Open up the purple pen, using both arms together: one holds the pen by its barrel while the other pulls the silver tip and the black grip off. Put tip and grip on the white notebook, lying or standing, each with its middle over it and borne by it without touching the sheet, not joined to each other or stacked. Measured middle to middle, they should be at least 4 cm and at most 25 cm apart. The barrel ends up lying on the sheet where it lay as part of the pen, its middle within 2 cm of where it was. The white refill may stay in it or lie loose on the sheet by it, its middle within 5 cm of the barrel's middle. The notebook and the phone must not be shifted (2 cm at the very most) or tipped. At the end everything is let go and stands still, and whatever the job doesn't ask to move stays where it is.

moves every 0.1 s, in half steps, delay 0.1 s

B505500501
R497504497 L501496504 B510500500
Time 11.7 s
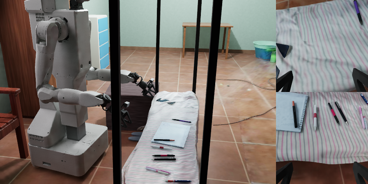C520 R486685614572561466469484406089e347655672 L535687749576562479464513408089e391655795 E500555

R497504497 L501496504 B515500500
R497502497 B518500500
B519500500
B520500500
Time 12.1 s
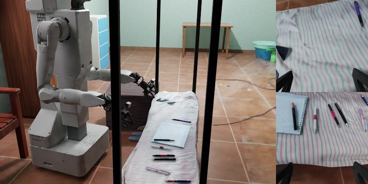C520 R489685613572561466469484406089e349655671 L538687748576562479464513408089e393655794 E500555

B520500500
B520500500
B520500500
B520500500
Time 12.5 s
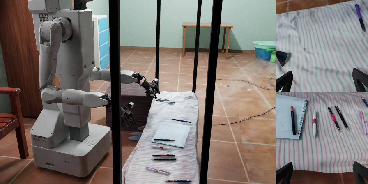C520 R494685611572561466469484406089e354655670 L543687746576562479464513408089e398655792 E500555

B520500500
B520500500
B520500500
B520500500
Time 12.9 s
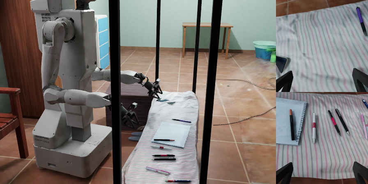C520 R499685609572561466469484406089e359655668 L547687745576562479464513408089e403655790 E500555

B520500500
B520500500
B520500500
B520500500
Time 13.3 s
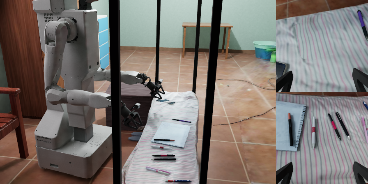C520 R504685608572561466469484406089e364655666 L552687743576562479464513408089e408655789 E500555

B520500500
B520500500
B520500500
B520500500
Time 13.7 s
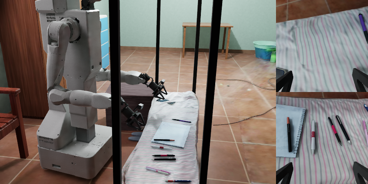C520 R508685606572561466469484406089e369655665 L557687741576562479464513408089e412655787 E500555

B520500500
B520500500
B520500500
B520500500
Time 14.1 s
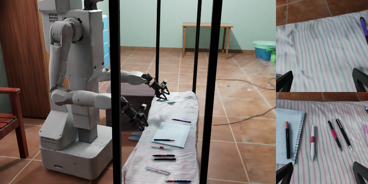C520 R513685604572561466469484406089e373655663 L562687739576562479464513408089e417655785 E500555

B520500500
B520500500
B520500500
B520500500
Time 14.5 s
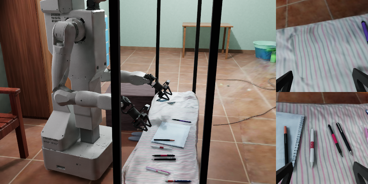C520 R518685603572561466469484406089e378655661 L566687738576562479464513408089e422655783 E500555

B520500500
B520500500
B520500500
B519500500
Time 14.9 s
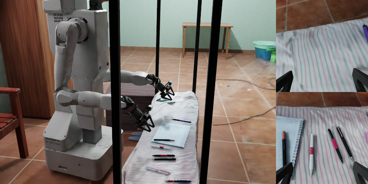C520 R523685601572561466469484406089e383655659 L571687736576562479464513408089e427655782 E500555

B519500500
B519500500
B520500500
B520500500
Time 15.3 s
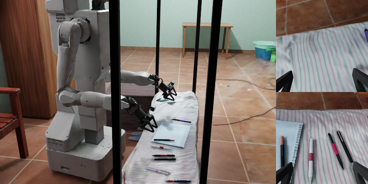C520 R527685599572561466469484406089e387655658 L576687734576562479464513408089e431655780 E500555

B520500500
B520500500
B520500500
B520500500
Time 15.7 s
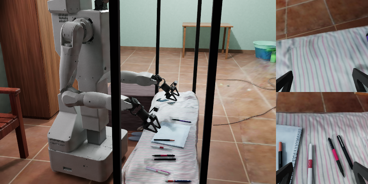C520 R532685598572561466469484406089e392655656 L581687733576562479464513408089e436655778 E500555

B520500500
B520500500
B520500500
B520500500
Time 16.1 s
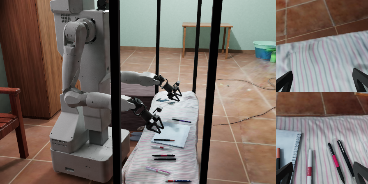C520 R537685596572561466469484406089e397655654 L585687731576562479464513408089e441655777 E500555

B515500500
B510500500
B506500500
hold
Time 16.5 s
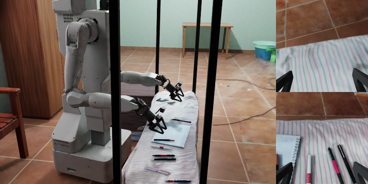C520 R541685594572561466469484406089e401655653 L589687730576562479464513408089e445655775 E500555

hold
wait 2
R502502529503494501495 L497508480497502514494
R505504560504486501495 L494516460493502528494
R506508581505482502488 L500508453491502529489
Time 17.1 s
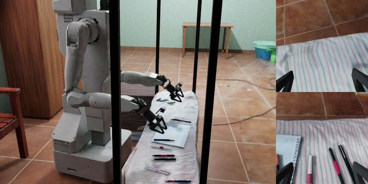C520 R541686597572562468471485405086e401655653 L588689729572567479463511408085e446655774 E500555

R503508580505484502491 L504500452491502522493
R503506573505484502496 L500504458493502522500
R502502546503490501500 L499508473495500517500
R501502549503488501491 L495512474502502516492
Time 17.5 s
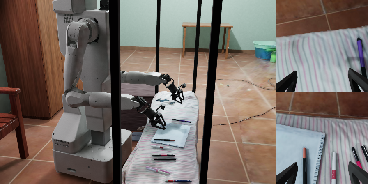C520 R543688613574564479483488402075e398655654 L588690721559576475462500408076e453655770 E500555

R498502530501492502491 L499504479502502510491
R500504542503490501495 L498512484508504516495e608462646
R503504561503486501500 L501516491514502522500e637446644
R503504554503488501500 L504514492514502521500e622450613
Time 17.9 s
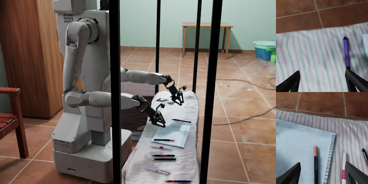C520 R543688621575564485489490401066e397654654 L586692714554580472461495408067e461653779 E500555

R501504557504488501492 L503514484515502524492e631442591
R502504559505488502492 L501518480518502526492e634438566
R504504571505484502495 L507514478520502525495e632438542
R503502556503488501500 L517502488514500516500e604450522
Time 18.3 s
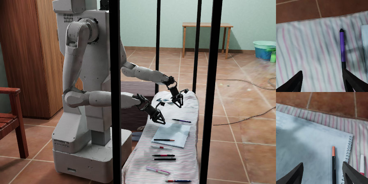C520 R544689633575565494498492400058e396654655 L583696709541588477459495409060e479646791 E500555

R505502549503488501491 L519498482514500516491e593454505
R506502559503486501491 L516498475512500517491
R505504573504484501495 L516500469512500517495
R504502554504488501500 L511498473506502511500e565462487
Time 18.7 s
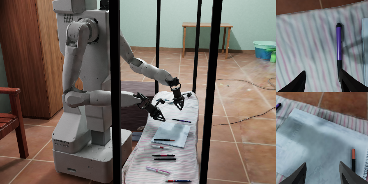C520 R544690645575566503508495400048e396654655 L584698704529595486460498408050e495638792 E500555

R505500549503490501491 L509502471507502512492e563462481
R506500553503488501491 L516502479509500514492
R508500559504486501495 L521504482511500513495
R506502551504488501500 L515502476506500511500e553464470
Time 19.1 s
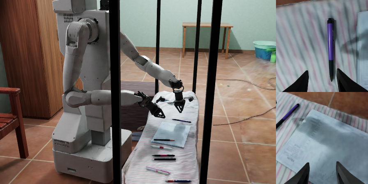C520 R545690657574566511517497401039e396654655 L583701699517598491459499409042e506632787 E500555

R506498528 L511496477503500508500
R504502522500496500495 L517498488503498503492
R504500524500494500495 L516506492503496503492e531476485
R504502522503494501500 L507514491504496505500e535470490
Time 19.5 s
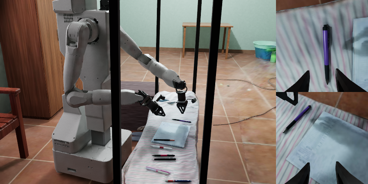C520 R546690663573566515521499402036e397655655 L584702695512599494459499409036e513627783 E500555

R503500520 L512506493
R503500514500496500500 L523494494500496500500
R502500516 L516498492e529474492
R502502518500496500500e504500511 L506508494501496504500e531470493
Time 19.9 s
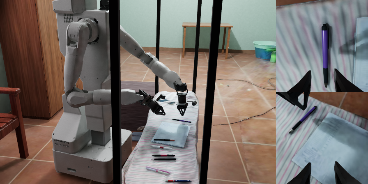C520 R546690667573566518524500403035e398655656 L585705694510599496461500408034e517624780 E500555

R502502516503496501500 L512500491
R502500512 L521490494
R501500504 L511492496e518480498
L503498497e515484501
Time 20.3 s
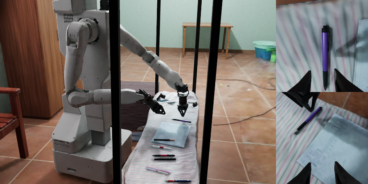C520 R546690670572566520527500404035e399655657 L585707693508600497462500408034e521621779 E500555

L508494497
L508492499
L504496501
hold
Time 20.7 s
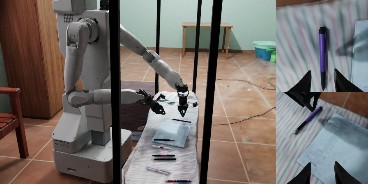C520 R546691670572567520527500404035e399655657 L585706692508600497461500408034e522619778 E500555

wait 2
L517514494
L529526487
L525520493
L513518483e525474470
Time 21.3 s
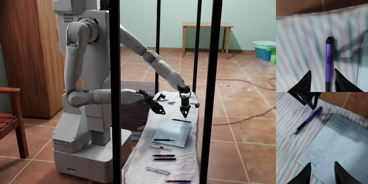C520 R546691670572567520527501404035e399655657 L590709693509600497463501407034e523618775 E500555

L511520483499500503500e529468468
L528512488
L531500487
L519504487
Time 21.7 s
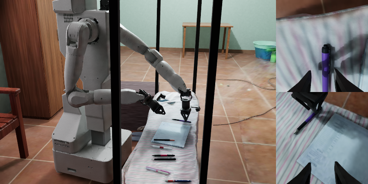C520 R547691670572567520527501404035e399655657 L592714691507600497463500407034e526615770 E500555

L504508492e516480486
L500510494e517478489
L507506495
L515502495
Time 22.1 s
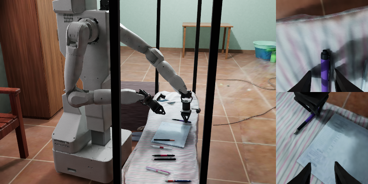C520 R547691670572567520527501404035e399655657 L592717690506600497463500407034e528613767 E500555

L507506495
L499508496500500500466
L497506497500500500466e507490495
L497504497500500500481e508488497
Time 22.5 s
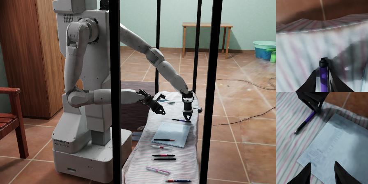C520 R547691670572567520527501404035e399655657 L594717690508600496463500407016e529612765 E500555

L499500498500502500489
L501496497500500500489
L499500498500500500489
hold
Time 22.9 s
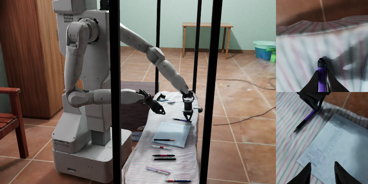C520 R547691670572567520527501404035e399655657 L595717689509600496463500407012e530611765 E500555

hold
hold
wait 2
R510506503 L500486500500492500490
R518512504 L500472500500484500490
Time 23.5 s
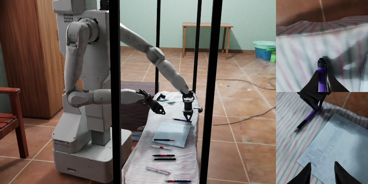C520 R547691670572567520527501404035e399655657 L595716689509600497464500407012e530611765 E500555

R530520506 L498468494498472501490
R536520511 L499474496500464500490
R541524515 L496482495500462500490
R541522513 L490490491501468502490
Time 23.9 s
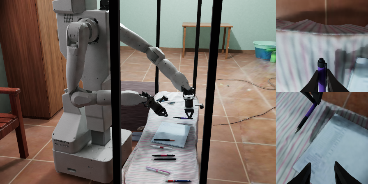C520 R552695671571567521527501404035e404655658 L596710688510599499484500401012e530611766 E500555

R532516507 L490494491499478503490e479526495
R527512505497502499495 L494494489498480501490e482524492
R522512507497500499495 L489502487500478500490
R518514508 L485504488501482502490
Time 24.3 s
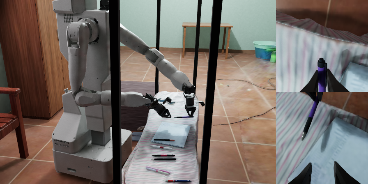C520 R558699672572567520527501404031e410655660 L597707687510599499504499400012e528614765 E500555

R517508507 L500492487500486500490
R511504502 L511484490499490498490
R510504503 L518478485499488498490
R512506504 L510488488502482499490
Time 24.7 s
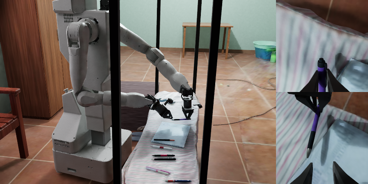C520 R560701673572567521527501404030e413654660 L594709685509600500512499401012e529612763 E500555

R510504505 L498490484502478499490
R512494504 L488490479501482502490
R510490503 L485496488499492503490
R504490501 L490496497
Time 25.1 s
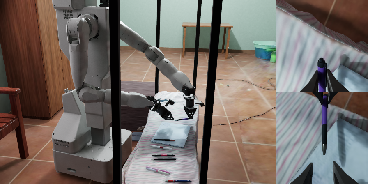C520 R562703674572567521527501404030e416649661 L596707681510600502525499403012e527608756 E500555

R501492502 L498498505
L503498508
L499500504
hold
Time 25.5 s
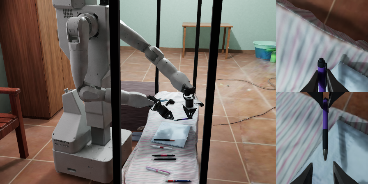C520 R563703674572567520527501404030e417647661 L595707681509600502525499403012e526607755 E500555

hold
hold
hold
L502496499
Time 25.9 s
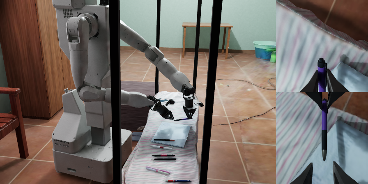C520 R563703674572567520527500404030e417647662 L595707682509600502525499403012e526607755 E500555

hold
L499496498
L500496500
hold
R511504500
R518510502 L502496499
R520510503 L502496499
R515500501
R513500500
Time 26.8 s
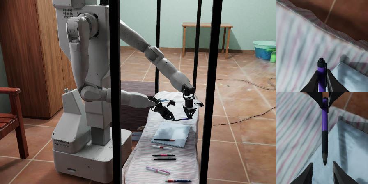C520 R565705675572567520527501404030e419647662 L595707682509600502525499403012e526607755 E500555

R513504500
R513508500500502500500
R515504501
R515502501e516494492
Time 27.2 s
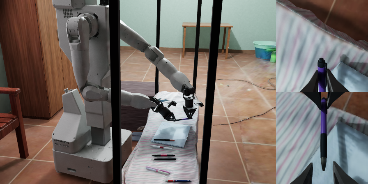C520 R567706675572567520526500404030e422646663 L595707682509600502525499403012e526607755 E500555

R510500498e510496488
R506496498
R502498493
R499500492
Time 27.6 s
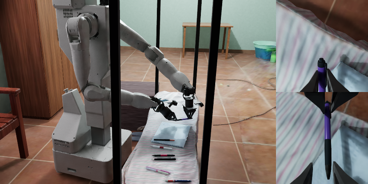C520 R569707677572566520527500404030e424646662 L595707682509600502525499403012e526607755 E500555

R500500494
R501498496
R501496496
R501496497
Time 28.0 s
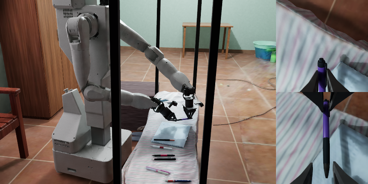C520 R569707676572567520527500404030e424646662 L595707682509600502525499403012e526607755 E500555

R502496499
R502496499
R500496500
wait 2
R499498498500500500492
R501498496500500500492
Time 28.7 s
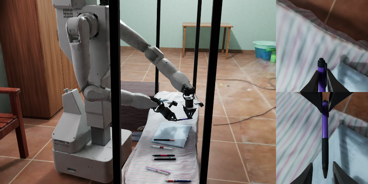C520 R569707676572567520527500404028e424646662 L595707682509600502525499403012e526607755 E500555

R501498496500500500474
R501498496500500500479
R501496497500500500492
R502498499500500500493
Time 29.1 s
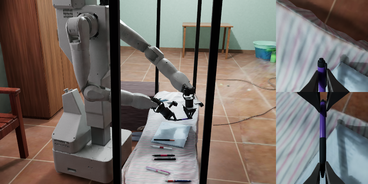C520 R569707675572566519526500403008e424646661 L595707682509600502525499403012e526607755 E500555

R500498500500500500493
R500496500500500500493
R494496496e495498487
R488498496e488498485
R480500490
R478502491
R482504498 L501498504
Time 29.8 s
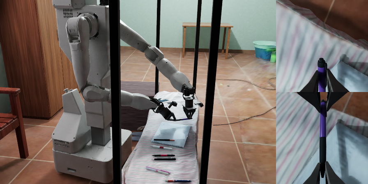C520 R568707674572566520526501404008e422646659 L594707681508600501525499403012e526607755 E500555

R481504500 L505498507
R480502499 L501498504
R480502497
R480502497 L497496497
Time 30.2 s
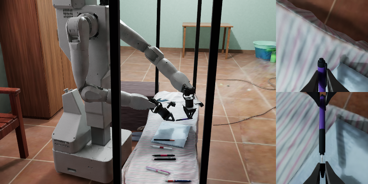C520 R565707673572566520526500403008e420647659 L595707682510600502526499403012e526607755 E500555

R484500497 L497496497
R489498500
R494498500
R496496501
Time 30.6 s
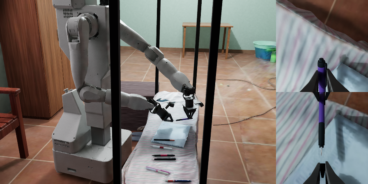C520 R563708673572567520526500403008e417647658 L595707682510600502526499403012e526607755 E500555

R499498503
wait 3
R489508504
R481516507
R478520510
R481518507
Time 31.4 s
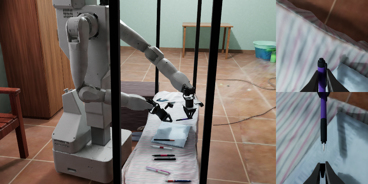C520 R560709674572567520526501403008e416647659 L595707682510600502526499403012e526607755 E500555

R489510504
R496508501
R500508500
R500512500
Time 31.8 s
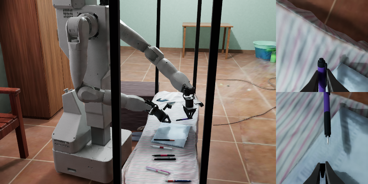C520 R559711674572566520526501403008e414647659 L595707682510600502526499403012e526607755 E500555

R500512500
R500508500
hold
hold
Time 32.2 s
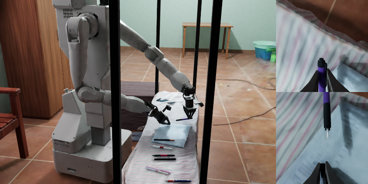C520 R558714674572567520526501403008e414647659 L595707682510600502526499403012e526607755 E500555

hold
hold
R503498501500500500528
R503498501500500500528
R502496499500500500522
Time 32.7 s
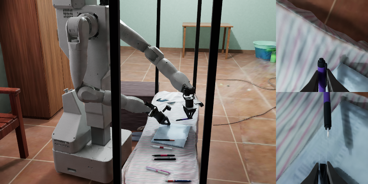C520 R558715674572567520526501403021e414647659 L595707682510600502526499403012e526607755 E500555

R503494501500500500505
R503468501
R503444501
R530432500
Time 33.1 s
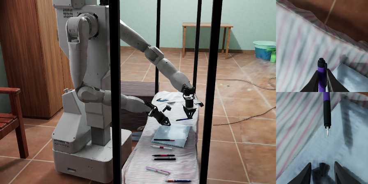C520 R557713674571568519526501403034e415647659 L595707682510600502526499403012e526607755 E500555

R555436499
R561462499
R550486503
R530508506
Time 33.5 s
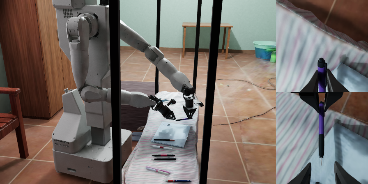C520 R567702674573566519525500403034e420647659 L595707682510600502526499403012e526607755 E500555

R515514505
R510510503
R510506503
R512504504
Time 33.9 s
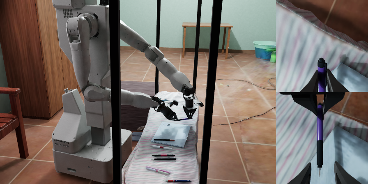C520 R570705674572567519525500403034e425646660 L595707682510600502526499403012e526607755 E500555

R515504505
R513506506
R510506505
R506502504
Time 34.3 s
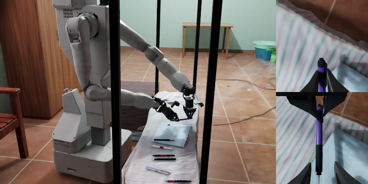C520 R573707675572567519525500403034e427645660 L595707682510600502526499403012e526607755 E500555

hold
hold
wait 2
R499498504500500500492
R498496507500500500492
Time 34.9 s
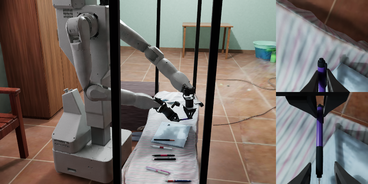C520 R573707675572567519525500403033e428645661 L595707682510600502526499403012e526607755 E500555

R498496507500500500469
R498498505500500500474
R498498501500500500488
R498498501500500500491
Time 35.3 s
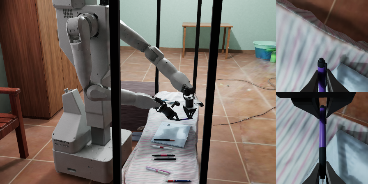C520 R573707676572567519526500403009e428645661 L595707682510600501526499403012e526607755 E500555

R498496501500500500491
R498496501500500500491e500498487
R489498498e489498483
R479500495
R467502484 L501498496
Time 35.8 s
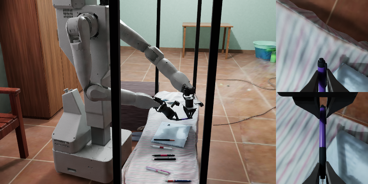C520 R573707677572566519526499403009e427645660 L595707682509600502526500403012e526607755 E500555

R455504487
R447506489 L506498504
R446508492 L511498513
R453508494 L513500519
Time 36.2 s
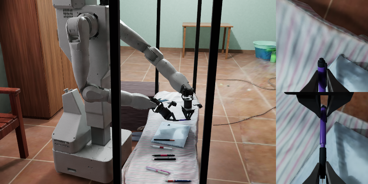C520 R566707674573566519526499403009e421646658 L592708680508600501524499403012e525608755 E500555

R472504493 L505498507
R478500493 L495496493
R480498492 L495494491
R481496490 L497494491
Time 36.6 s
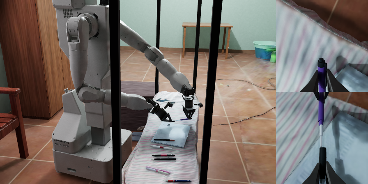C520 R560708674572567520526500404009e415647657 L594709684509600503526500403012e525608756 E500555

R481498490 L498496494
R480500492 L499496496
R482500492
R485498493
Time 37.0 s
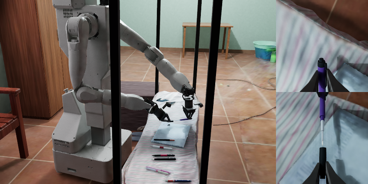C520 R557708673572567519526500404009e412647656 L594709683509600502526500403012e526608756 E500555

R491498493
R496496495
R499496496
R499496496
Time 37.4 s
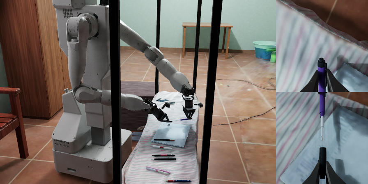C520 R556708672572567519526500404009e411647655 L594709683509600502526500403012e526608756 E500555

R499496496
R499496496
R499496498
hold
hold
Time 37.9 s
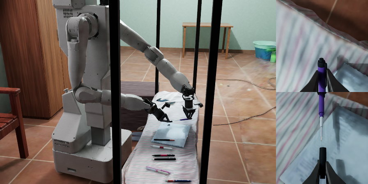C520 R556708672572567519526500403009e411647655 L594709683509600502526500403012e526608756 E500555

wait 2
R508498480 L499498509500514500490
R514498461 L499498520500528500490
R530500442 L502500523500534500490
R547498434 L505504532502532499490e488516526
R541496453 L505500519501520497490e480522516
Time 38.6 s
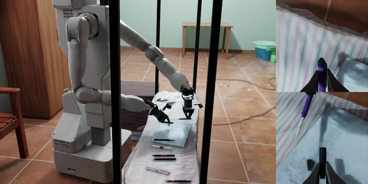C520 R558709665571567520526501403009e413647652 L594708685509600500506500400012e526607759 E500555

R532506476 L494512513500520500490
R523522487 L480528516501530504490
R509526497 L484522514501522504490
R506518504 L498512511500522500490
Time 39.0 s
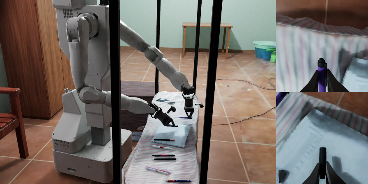C520 R564711658572567518525499403009e420646649 L595709687509600498489499401012e525609762 E500555

R505516507 L500516513502530499490
R505508509 L499522515502532499490
R505502507 L503518509502528499490
R504496505 L507506502500520500490
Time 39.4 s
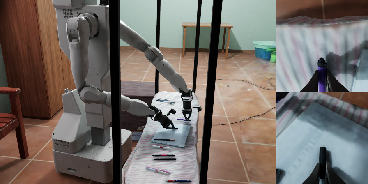C520 R564715658572567518525500403009e421646650 L592715689508600497469499405012e526609762 E500555

R504494505 L509502501501508497490
R504496505 L502506495
R504496505 L499514496e503492484
R503496503 L497516499e503492486
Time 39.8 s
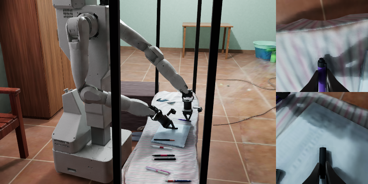C520 R564714658572567519525500403009e421646650 L594716690508600497463500407012e526608761 E500555

R501496504 L504502499
hold
hold
hold
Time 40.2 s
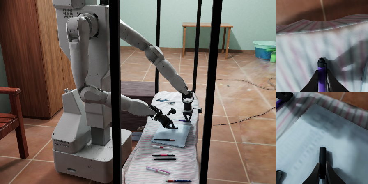C520 R564714659572567519526500403009e421646650 L594717689509600497463501407012e527607759 E500555

R500498500500500500527 L498500501498500501529
R500498500500500500527 L500500500500500500529
R500496500500500500522 L500498500500500500524
R500496500 L500496500500500500506
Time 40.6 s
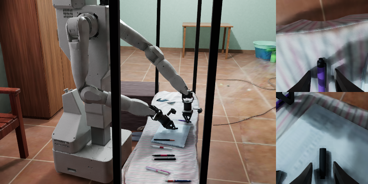C520 R564714659572567519526500403032e421646650 L594717689509600497463500407037e527607760 E500555

R500470500 L497470499
R497442499 L500446500
R485418495 L493422505
R473410489 L496404512
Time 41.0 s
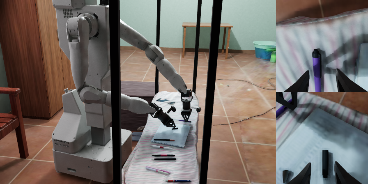C520 R564708660571567519526500403034e419646649 L591713689508600497462500407040e528605764 E500555

R459426481 L490410514
R453444483 L486426516
R469470492 L491460510
R486492497 L497484503e508484510
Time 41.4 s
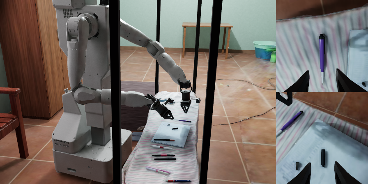C520 R558693658572566519526500403034e412646646 L589698691508600497463500407040e531601776 E500555

R497498497 L499496498e506488498
R499498496 L504492499
R499498496 L505492496
R499498496 L505492496
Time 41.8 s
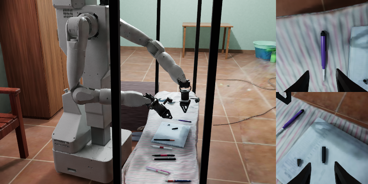C520 R557693658572566519526500404034e410646645 L589698692508600498463501407040e531599777 E500555

R499498496 L501494497
L501494497
L502496499
hold
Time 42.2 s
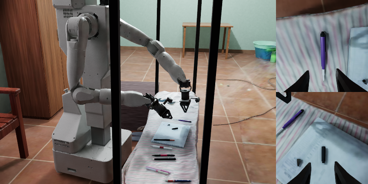C520 R557693657572567519526500403034e410646645 L589697692508600497463501407040e532599777 E500555

hold
hold
hold
hold
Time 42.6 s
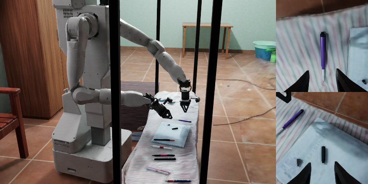C520 R557693657572567519526500403034e410646645 L589697692508600497463501407040e532599777 E500555

hold
hold
hold
hold
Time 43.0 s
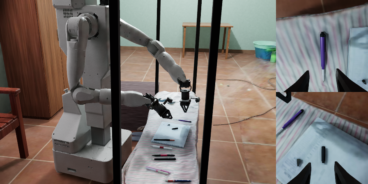C520 R557693657572567519526500403034e410646645 L589697692508600497463501407040e532599777 E500555

hold
hold
hold
hold
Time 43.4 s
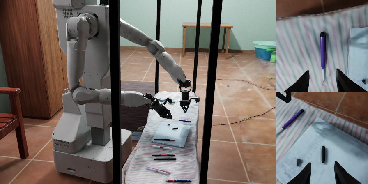C520 R557693657572567519526500403034e410646645 L589697692508600497463501407040e532599777 E500555

done
